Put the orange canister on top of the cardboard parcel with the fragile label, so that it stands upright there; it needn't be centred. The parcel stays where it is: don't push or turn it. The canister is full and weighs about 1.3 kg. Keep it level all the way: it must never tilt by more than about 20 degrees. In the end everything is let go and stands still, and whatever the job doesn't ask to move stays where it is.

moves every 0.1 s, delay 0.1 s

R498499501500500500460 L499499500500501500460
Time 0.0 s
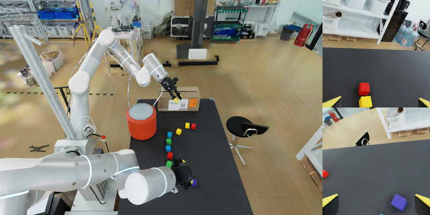C541 R530704366560559554536541416085e401609299 L531699498562557446462462416085e401624584

R497497503500499500460 L498498500500502500460
R489490510498497499460 L495493502501506498460
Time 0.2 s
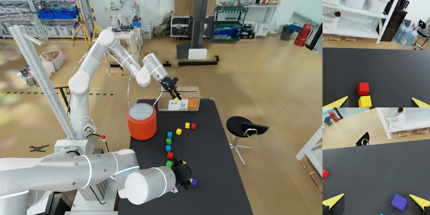C541 R529704367559560554536541416052e400608299 L531699498561557445460462416051e401624585

R482484516497495498460 L491489503502511497460
R470478528496491497461 L486484506502516496462
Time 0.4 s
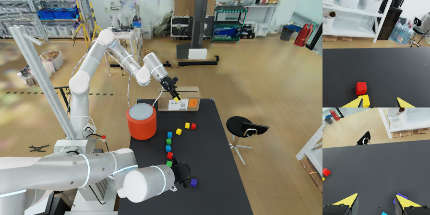C541 R526701370558560555539538416023e398606300 L529698497557557441452465420021e399625587

R462475534496490497478 L483479509503519495479
R455475539495489496500 L480478512503520495500
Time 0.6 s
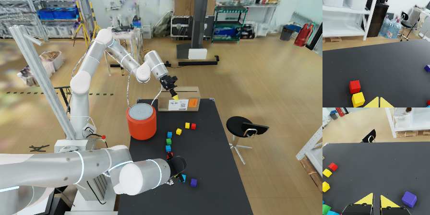C541 R520697376556561557546535418000e393603300 L524695497548557433438468428000e394624589

R451477542494488496500 L479478514504521494500
R449482544495488496500 L478480516504521494500
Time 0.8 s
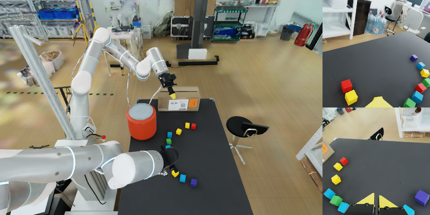C541 R511692384553562558553530421000e388600302 L519692498538557427425473440000e389623591

R449484544495487496500 L478482517504521494500
R448488544494487496500 L477485517504521494500
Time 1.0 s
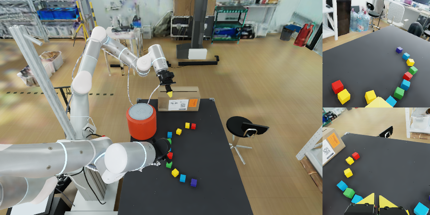C541 R501690392549562561561525425000e384597303 L513689500526558423414478454000e385621591

R448488544494488496500 L477488516504521494500
R447492545494488496500 L477490515504521494500
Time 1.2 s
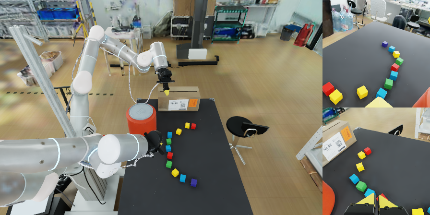C541 R492687401546564562567521429000e379594305 L506687501515559420406482470000e383619591

R447494546494488496500 L477492514505521494500
R447498546493487496500 L477495513505521494500
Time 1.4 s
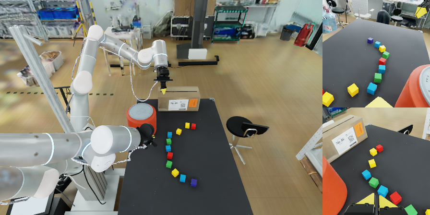C541 R482686409543565563573516433000e376591309 L500687503503561421402487486000e381618591

R448499547493487496500 L476496512504522493500
R449502547494487496500 L476499510504522494500
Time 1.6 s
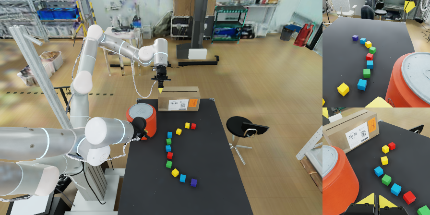C541 R473686418539566564578512439000e373589313 L494686505492563423400492503000e381618591

R449504549494487495500 L476501508504522495500
R454508545493488496500e489488536 L479502504504520495500
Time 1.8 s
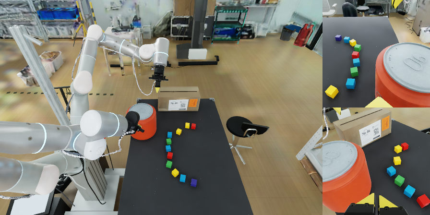C541 R464685427536567565583508445000e371587319 L488687507482566427402495520000e381618591

R458510541493489497500 L481504501503518495500
R469507535495491497500 L486503498502514496500
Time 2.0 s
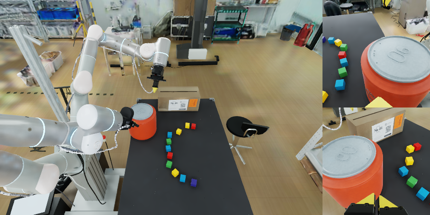C541 R456688435533569564587504451000e369585325 L484688508475569432406498534000e382619591

R479507527497493497500 L491504497502510497500
R488506515498496499500 L495502497501506498500
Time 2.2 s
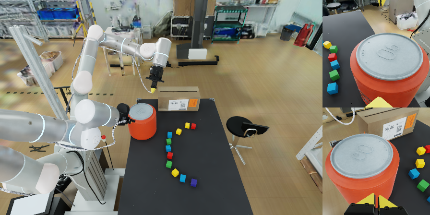C541 R452688441532570565589501455000e369584329 L482689508471570435409500541000e382619591

R494505507498498500500 L497501497500503500500
R498501503e497499506
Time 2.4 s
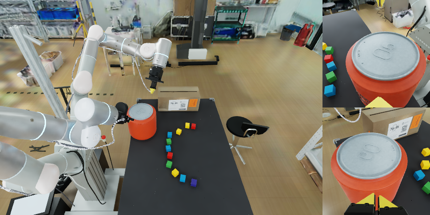C541 R450689442530571564590501457000e369584331 L481689507470571436409500542000e383619591

Re496499506
R497499504
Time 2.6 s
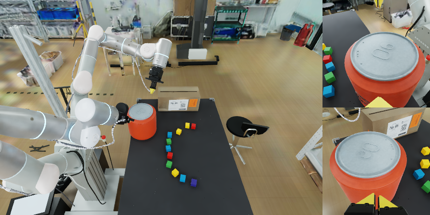C541 R451690442530571564590501456000e369584332 L481689507470570436410500543000e383619591

R498499503
hold
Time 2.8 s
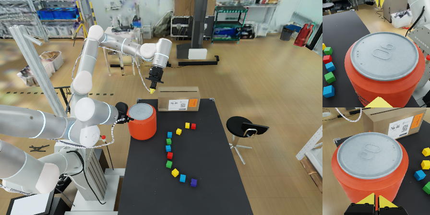C541 R450689442530571564590501457000e368583332 L481689507470570436410500543000e383619591

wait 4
R500502501 L500501500501500499500
R500503501 L500503500
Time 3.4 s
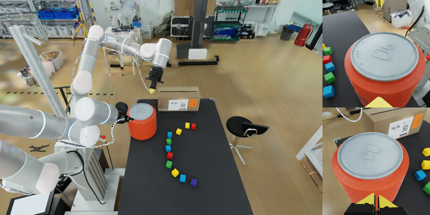C541 R450689443530571564590500457000e368583333 L481690507470571436410500543000e383619591

R501511503498500500500 L498509498504500498500
R501517504497500501500 L497516498507500497500
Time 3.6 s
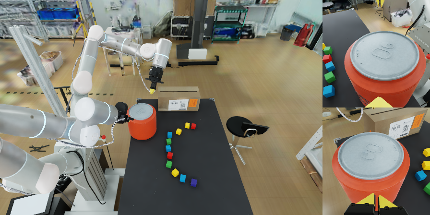C541 R450690443531571564590500457000e369583335 L481691507471573438410500543000e383619591

R501526506496500502500 L494522495509501496500
R501530507496500502500 L493527495511500495500
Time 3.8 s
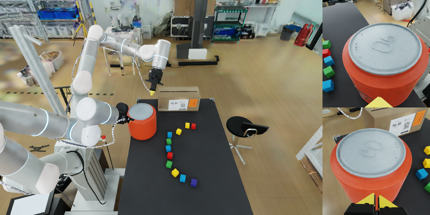C541 R450694445530572562590500457000e371583340 L481696507473578443410501543000e383619590

R501535507495500502500 L491529494512500495500
R501536507495500502500 L491528494512501495500
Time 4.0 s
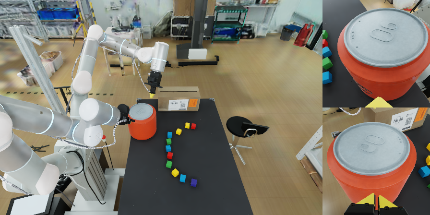C541 R450700446529574560590500457000e374583346 L480702506477584450410501543000e383618590

R501537506494500503500 L492528493511501495500
R501537506494500503500 L493528492511501495500
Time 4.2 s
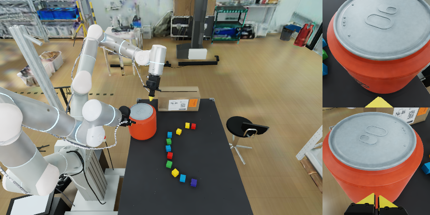C541 R451707448528577558590500457000e376584353 L479707505481589458410501543000e383618590

R502532506496500502500 L492527492510501496500
R501529505496500502500 L493524491509501497500
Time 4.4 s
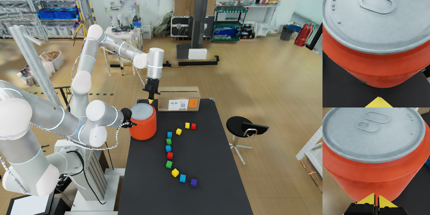C541 R451712449527578556590500457000e379585360 L478713504484592465410501543000e384618589

R501523503496500501500 L494518492506501498500
R502516504 L495513492504501498500
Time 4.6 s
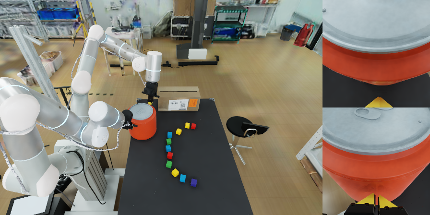C541 R451717450526580554590499457000e381587364 L477717503486594470410500543000e385619589

R501510502 L497508496
R501507500499500501500 L498504497
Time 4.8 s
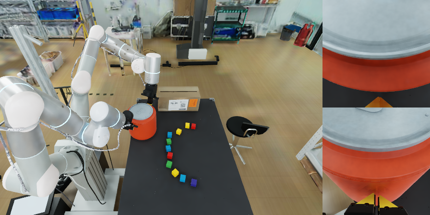C541 R451719451526580553590499457000e382587367 L477718502487595472410500543000e386619589

R501503500 L500502499
hold
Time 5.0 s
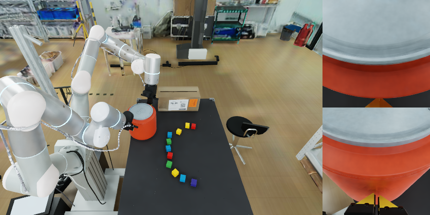C541 R452720451526581553590499457000e382588368 L476719502487595472410500544000e386619589

hold
hold
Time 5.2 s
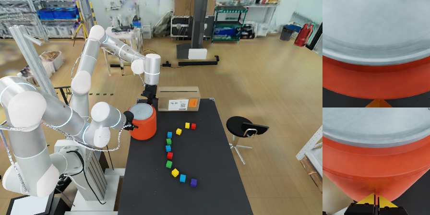C541 R452720451526581553590499457000e383588367 L477719502487595472410500543000e386619589

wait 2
L499500500
R500500502 L498500499
R500500503 L498500498
R501500503 L498500498
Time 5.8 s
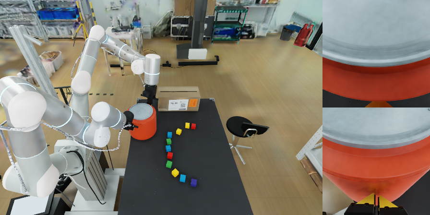C541 R452719451526581553590500457000e383588367 L476719502487595472410500543000e386619589

R501501502 L499500498
R501500503 L499500498
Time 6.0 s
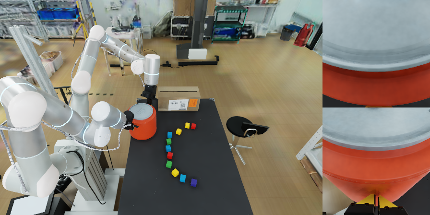C541 R452719452526581553590500457000e383588368 L476719501487595472410500543000e386619589

R501500504 L499499498
R502499505 L498499497
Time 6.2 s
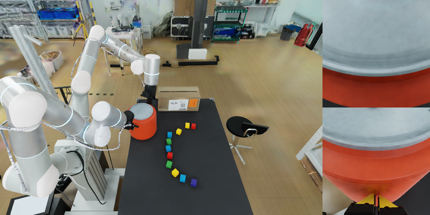C541 R452720452525581553590500457000e383588368 L476719501487595472410500543000e386619589

R502498506 L497497496
R503496508 L496496494
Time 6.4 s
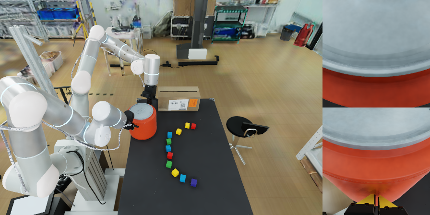C541 R452720452525581553590500457000e383588367 L476719501487595472410500543000e386619589

R504494509 L496495493
R505492511 L497493493
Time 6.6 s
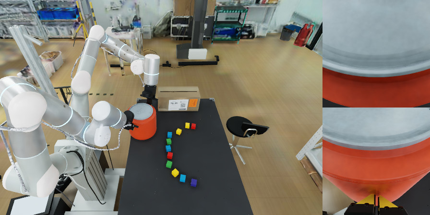C541 R452720452525582552590500457000e383588367 L475719501487595472409500542000e386619589

R505489510 L497491493
R506486512 L495488490
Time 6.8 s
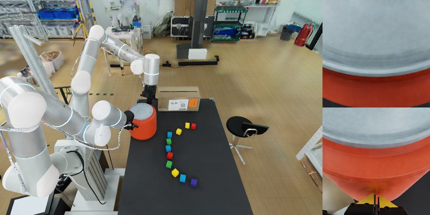C541 R452720452525582552590500457000e383588367 L475719501487595473409500542000e386619589

R505483511 L497486491
R504480511503499498500 L497485490
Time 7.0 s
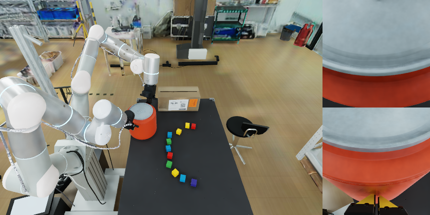C541 R452720451524583550590500456000e383587365 L475717501487595473409499542000e385618589

R504474512503499498500e488495489 L498481491
R504470512503499498500e486494486 L498478492
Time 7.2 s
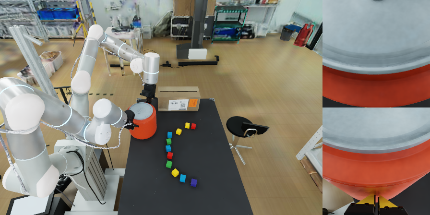C541 R453718450524583550590500456000e382587363 L474715500486595472409499542000e385617588

R500463519504498498500 L500475493
R502460516504498497500 L500471492
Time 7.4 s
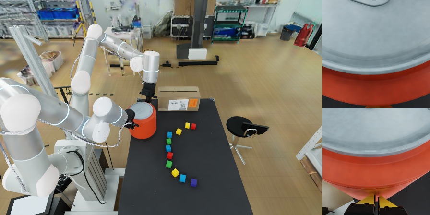C541 R452715451524584549590501456000e379586360 L474711501486595473409499542000e383616588

R504455514504499497500 L499466491
R505451513504499497500 L500462491
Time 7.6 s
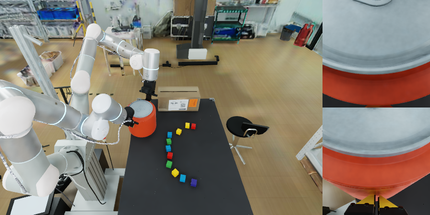C541 R451711451523584549590501456000e377585355 L474707501486595473409499542000e382615587

R506447513505499497500 L500460492
R506447513505499497500 L501459492
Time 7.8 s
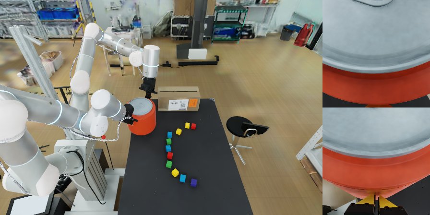C541 R452704451523584549590501457000e375584350 L474700501486595473409498542000e380614586

R505447512505499497500e482497475 L500460492
R505447512505500496500e482497477 L500460492
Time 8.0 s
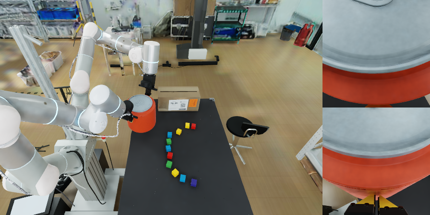C541 R452698451523584549590501457000e372583345 L474694501486595473409498542000e379612586

R504447513505500496500 L500460492
R504448511504499497500 L500459492
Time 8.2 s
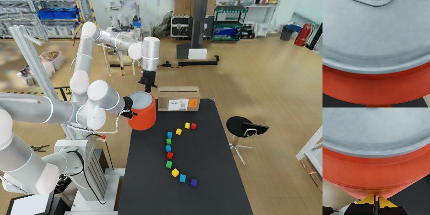C541 R452691451524584550590500457000e370583340 L475688501486595473409498542000e378611585

R505451510504499497500 L500462491
R505453510505499497500 L500465491
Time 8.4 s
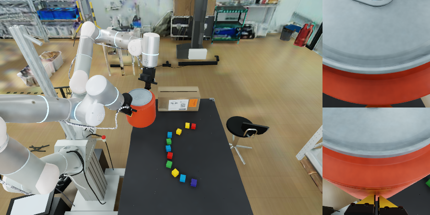C541 R452685452524584550590500457000e368583336 L475682501486595473409499542000e377611585

R504461509504499497500 L499471491
R504466509504499497500 L499475491
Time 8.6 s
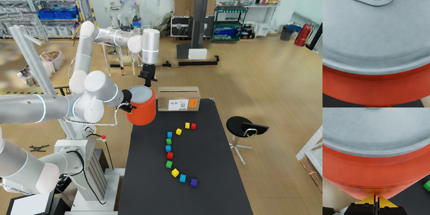C541 R452680452524583550590500457000e367583333 L475677501486595473409499542000e377610584

R503473508504500498500 L498482491
R503478507503500498500 L498486491
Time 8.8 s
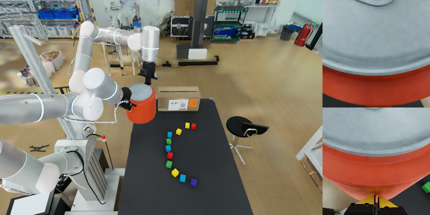C541 R452677452524583551590500457000e367584332 L476675501487595473409499542000e377610584

R503483507503500498500 L496490491
R503485507503499498500 L496492491
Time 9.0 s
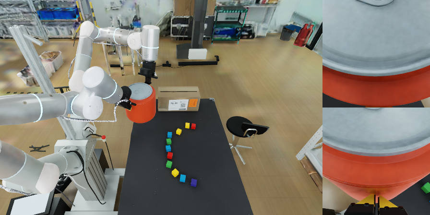C541 R452676452524583551590500457000e367584331 L476674501487595473409499542000e377610584

R503486507503499498500 L496493491
R503487507503500498500 L496494492
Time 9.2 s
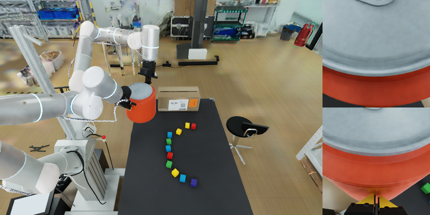C541 R452676452524583551590500457000e367584331 L476674501487595473409499542000e377610584

R502487507502500498500 L496494492
R502487507502499498500 L496494491
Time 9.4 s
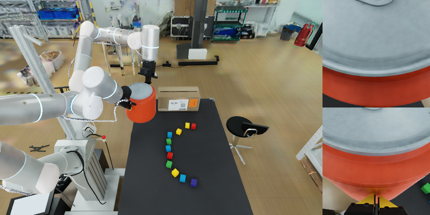C541 R452676452524583551590500457000e367584331 L476674501487595473409500542000e377610584

R502488507502499498500 L496494491
R502488507503500498500 L496494491
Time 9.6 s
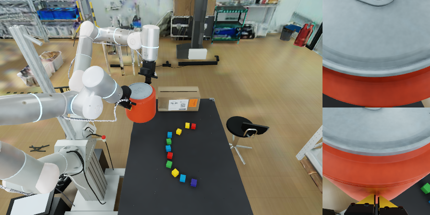C541 R452676452524583551590500457000e367584331 L476674501487595473409500542000e377610584

R502488507503500498500 L496494491
R502488506502499498500 L496494491
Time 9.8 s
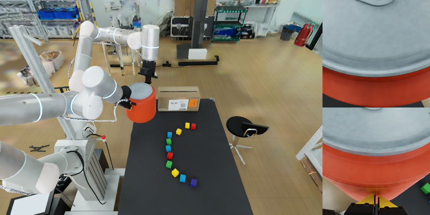C541 R452676452524582551590500457000e367584331 L476674501487595473409500542000e377610584

R502488506 L496494491
R502488507 L496494491
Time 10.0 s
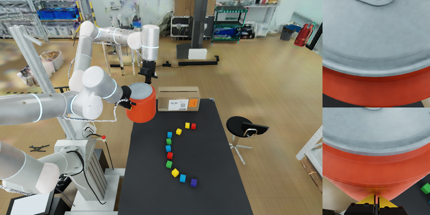C541 R452676452524583551590500457000e367584331 L476674501487595473409500542000e377610584

R502488507502500498500 L496494492
R502488507502500498500 L496494492
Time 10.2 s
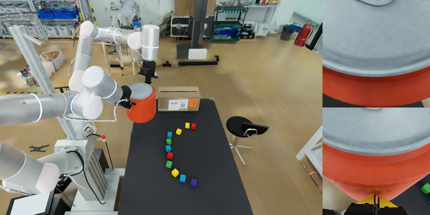C541 R452676452524583551590500457000e366584331 L476674501487595473409500542000e377610584

R503489507502499498500 L496494492
R503489507502499498500 L497494492
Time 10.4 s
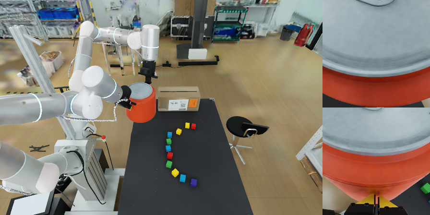C541 R452676452524583551590500457000e366584331 L476674501487595473409500542000e377610584

R504489509503499498500 L498494495
R505488511503499498500 L500494497
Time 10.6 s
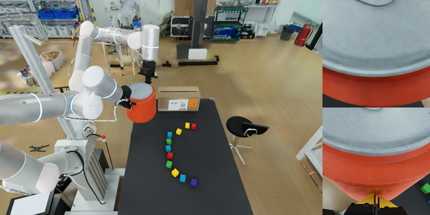C541 R452676452524582551590500457000e367584331 L476673501487595473409500542000e377610584

R508488515 L503494501
R510487518 L505495504
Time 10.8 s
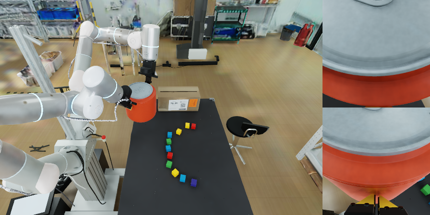C541 R453675453524582552590500457000e367584332 L477673503487595473409500542000e377610584

R513488522 L508495508
R515489525 L510496512
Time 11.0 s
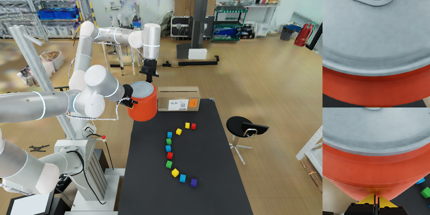C541 R455675456524582552590500457000e369583335 L478673505487595473409500543000e377610584

R518489529 L514496515
R520490532 L515496517
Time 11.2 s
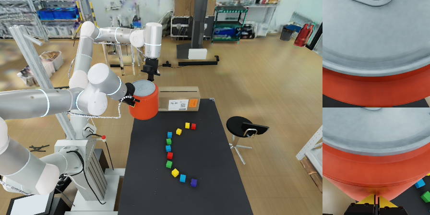C541 R458675460524582552590500457000e371583340 L481672509487595473410500543000e378611585

R521490533 L517497518
R521490534 L517497519
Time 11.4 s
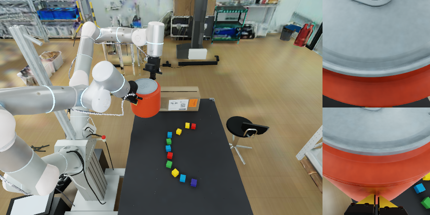C541 R462675465524582552590500457000e374584345 L485672514487595473410500543000e379612585

R521490534 L517497519
R521491534 L517496519
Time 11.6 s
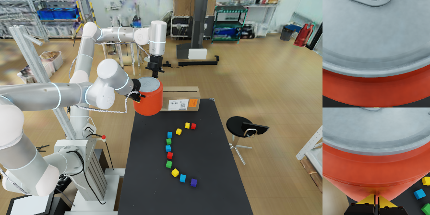C541 R465675469524582552590500457000e376584349 L488672518487595473410500543000e381612585

R521491534 L518496519
R521491534 L518496518
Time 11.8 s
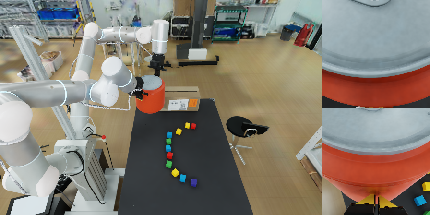C541 R469675475525582552590500457000e380585355 L492672525487595473410500543000e383614586

R520491535 L518497518
R520491535 L518497518
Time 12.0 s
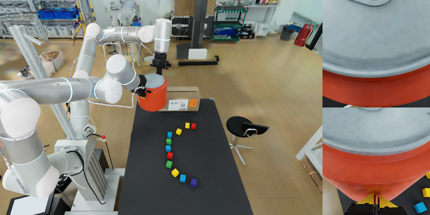C541 R473675480525582552590500457000e383587360 L496672530487595473410500543000e385615586

R520491535 L518496518
R520490535 L518496517
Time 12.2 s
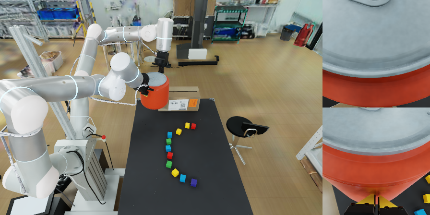C541 R477675485525582552590500457000e386589364 L499673535487596473409499543000e387616586

R520490535 L518496517
R520490535 L518496517
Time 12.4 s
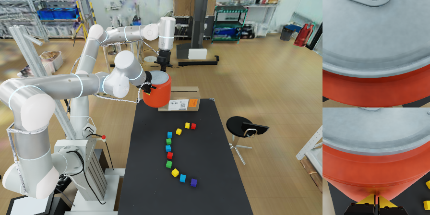C541 R481675490525582551590500457000e389591369 L503672540487596473409499542000e390618586

R520490534 L518496516
R519490533 L518496515
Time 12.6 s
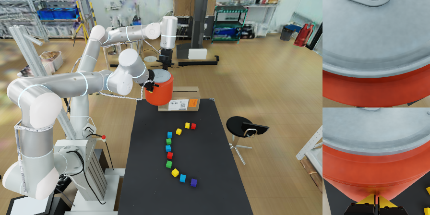C541 R485675495525582551590500457000e392593373 L507672545487596473409499542000e393620586

R518490533 L517496514
R517490532 L517496513
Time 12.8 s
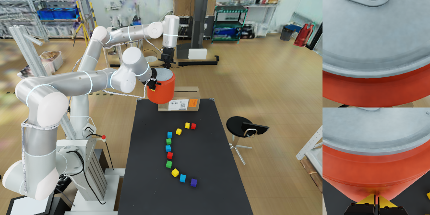C541 R488675500525582551590500457000e395596378 L510673550487595473409499542000e395621586

R517491531 L517496511
R516491530 L516495510
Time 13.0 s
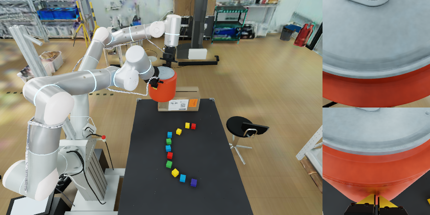C541 R491675504525582552590500457000e397599382 L513673555487595473409499542000e398623586

R515491529 L515496508
R514491527 L514496506
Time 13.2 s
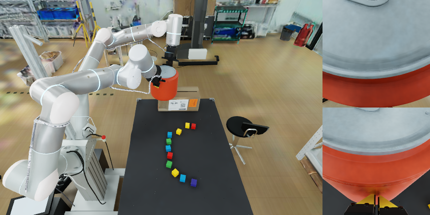C541 R494675509525582551590500457000e400602385 L516673559487596473409499542000e401625585

R512492525 L513496504
R511492524 L512496503
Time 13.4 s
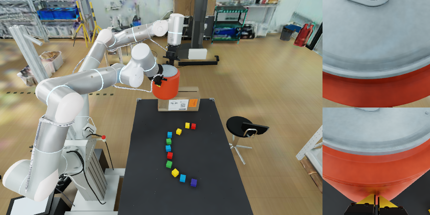C541 R497675512525582551590500457000e402604388 L518674562487596474409499542000e403626585

R510492522 L511497502
R509492521 L510497500
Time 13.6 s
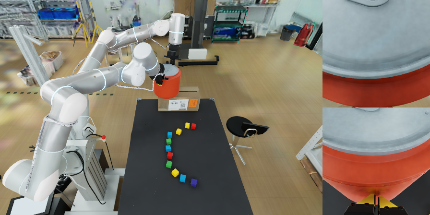C541 R499676514525582551590500457000e403606390 L520674564487596473409499542000e405627584

R504491515 L506496495
R503491514 L505496494
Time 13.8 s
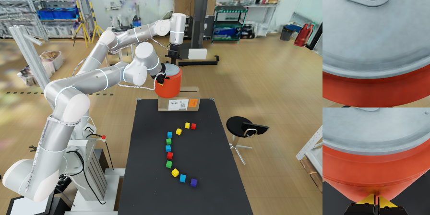C541 R500676516525582551590500457000e404608392 L522674567487595473409499541000e407628584

R504491514 L505496495
R503491513 L504496494
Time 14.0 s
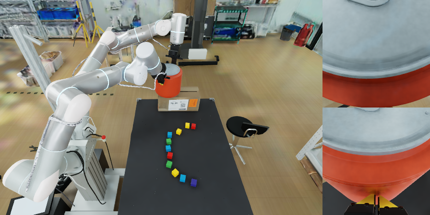C541 R501676518525582552590500457000e405610394 L523674568487595473409499541000e408629583

R502492511 L504497492
R502492511 L504497492
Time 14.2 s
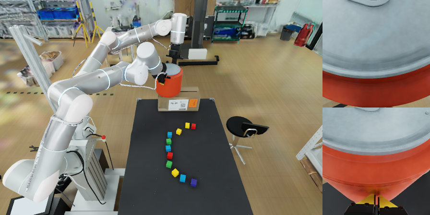C541 R502677519525582552590500457000e406611394 L524675569487595473409499541000e409629583

R501492511 L503497492
R501492511 L502497492
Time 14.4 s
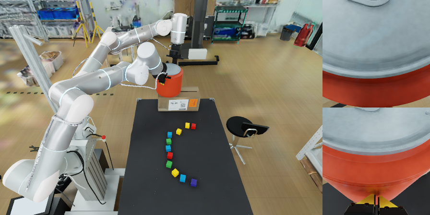C541 R503677519525582552590500457000e406612395 L524675570487595473409499541000e410630583

R501491511 L502497492
R501491510 L502497492
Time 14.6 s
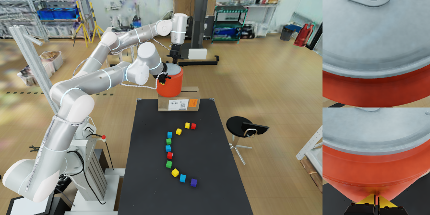C541 R503678520525582552590500457000e407612396 L525676570487595473409499541000e410630583

R501491509 L502496491
R500491508 L501496490
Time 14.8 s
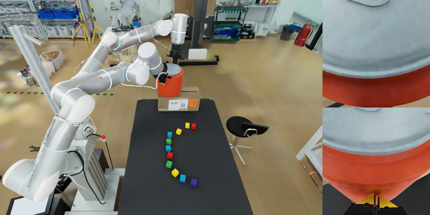C541 R504678521525582552590500457000e407613396 L525676571487595473409499541000e411630583

R500491507 L501496490
R499490507 L501495489
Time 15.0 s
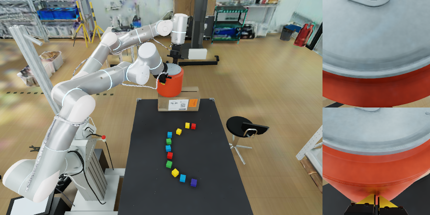C541 R504678521525582552590500457000e407613397 L525676571487595473409499541000e411630582

R499490507 L500495489
R499490507 L500495489
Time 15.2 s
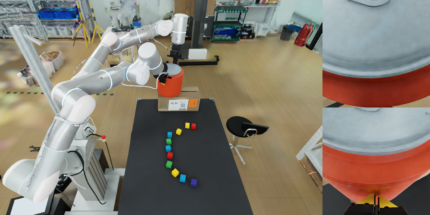C541 R504678521525582552590500457000e407613397 L525676571487595473409499541000e411630582

R499490506 L500495489
R499489506 L500495489
R498489506 L500495489
R498489506 L500495489
R499489506 L500495489
R499489506 L500495489
R498489506 L500495489
R498489506 L500495489
R499489506 L500495489
R499489506 L500495489
R498489506 L500495489
R498492506 L500497489
R499494506 L500499489
R499494506 L500499489
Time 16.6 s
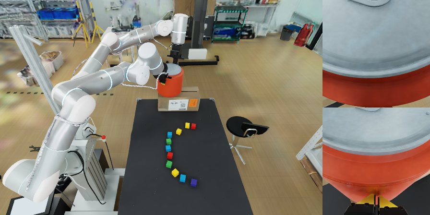C541 R504679521525582552590500457000e407613397 L526677571487596473409499541000e411631582

R499495505 L499500490
R499496505 L499501489
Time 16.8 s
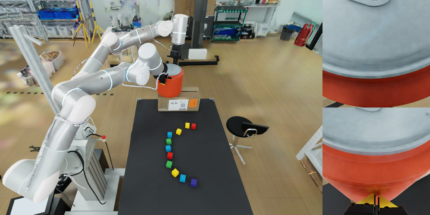C541 R504679521525582552590500457000e407613397 L526677571487596473409499541000e411631583

R499495505 L499500489
R500500500500500500500 L500500500500500500500
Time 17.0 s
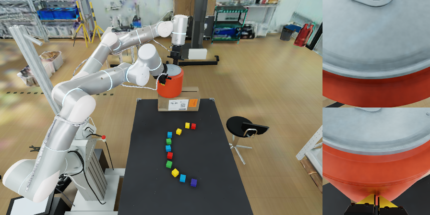C541 R503680521525582552590500457000e407613397 L526678571487596473409499542000e411631583

R500500500 L500500500
hold
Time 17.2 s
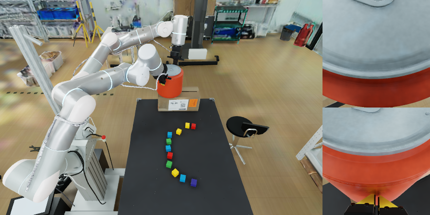C541 R503680521525582552590500457000e407613397 L526678571487596473409499542000e411631583

hold
R499499499500500500540 L501499501500500500540
R498498497500500500540 L501498504500500500540
R495494490500500500540 L500492514499501500540
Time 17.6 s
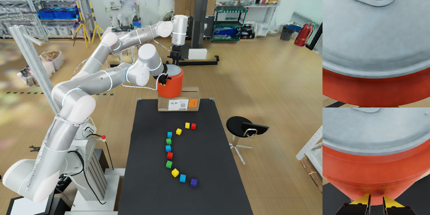C541 R503679521525582552590500457031e407613396 L526678571487596473409499542031e411631583

R492490484500500500540 L498487524499500500540
R492480480501500499540 L493478529500499499539
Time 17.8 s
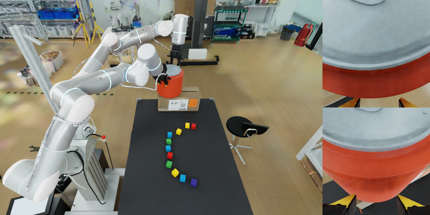C541 R502678518524582552590500457060e406610394 L525676576486595473410499543060e412631582

R492473480501500499525 L487472529500499499523
R493469483501500500509 L481467527499499499508
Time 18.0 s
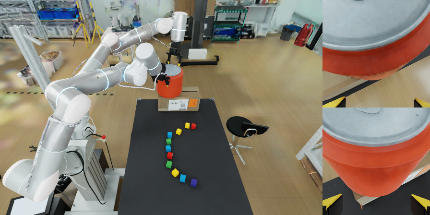C541 R500673514525581553590500457083e404607390 L522672580485595473410499544082e411630581

R494466487 L479465527
R496469491 L480469524
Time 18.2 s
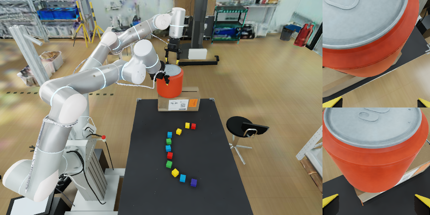C541 R499668511525581553590500457084e402604387 L518666585486595472410499544083e410628581

R496472495 L482472519
R497481498 L487481512
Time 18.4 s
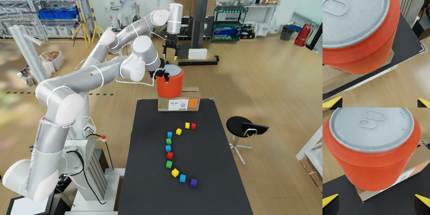C541 R498663510525581553590501457084e402602385 L515661589486595472410499543083e408626581

R499488500 L493489508
R499496500 L496495504
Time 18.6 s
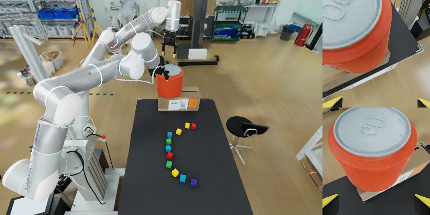C541 R498660510525581553590501457084e401602384 L513659590487595472410500543083e407625581

L498498502
L499498502
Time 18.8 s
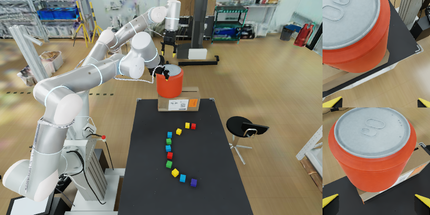C541 R498659510525581553590501457084e401602384 L513658590487595472410500543083e407625581

L499499502
L499499502
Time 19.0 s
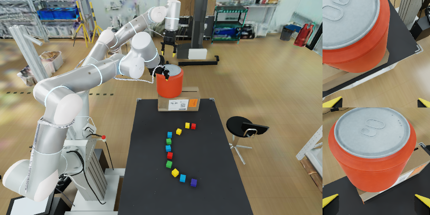C541 R498659510525581553590501457084e401602384 L513658590487595472410500543083e407625581

hold
hold
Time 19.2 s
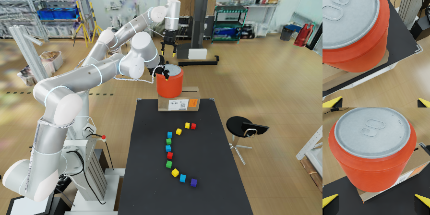C541 R498659510525581553590500457084e401602384 L513658590487595472409500543083e407625581

hold
hold
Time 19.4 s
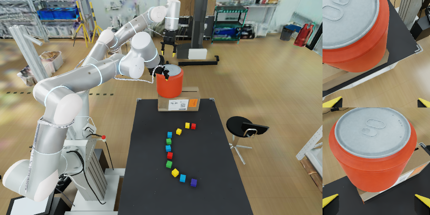C541 R498660510525581553590500457084e401602384 L513658591487595472410500543083e407625581

hold
hold
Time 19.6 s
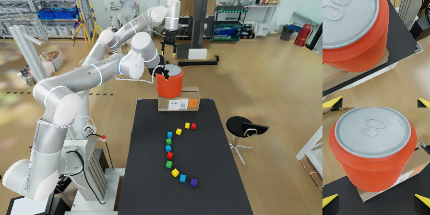C541 R498660510525581553590500457084e401602384 L513658591487595472409500543083e407625581

hold
hold
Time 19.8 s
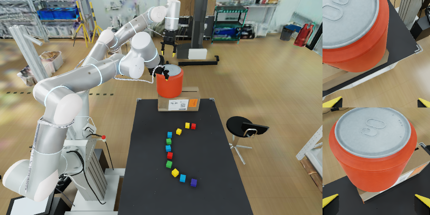C541 R498660510525581553590500457084e401602384 L513658591487595472410500543083e407625581

hold
hold
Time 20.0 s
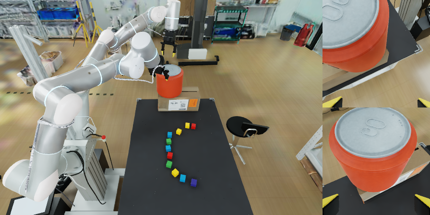C541 R498660510525581553590500457084e401602384 L513658591487595472410500543083e407625581

hold
hold
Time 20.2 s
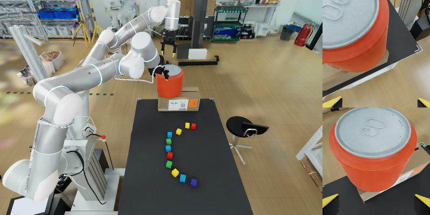C541 R498660510525581553590500457084e401602384 L513658591487595472410500543083e407625581

done
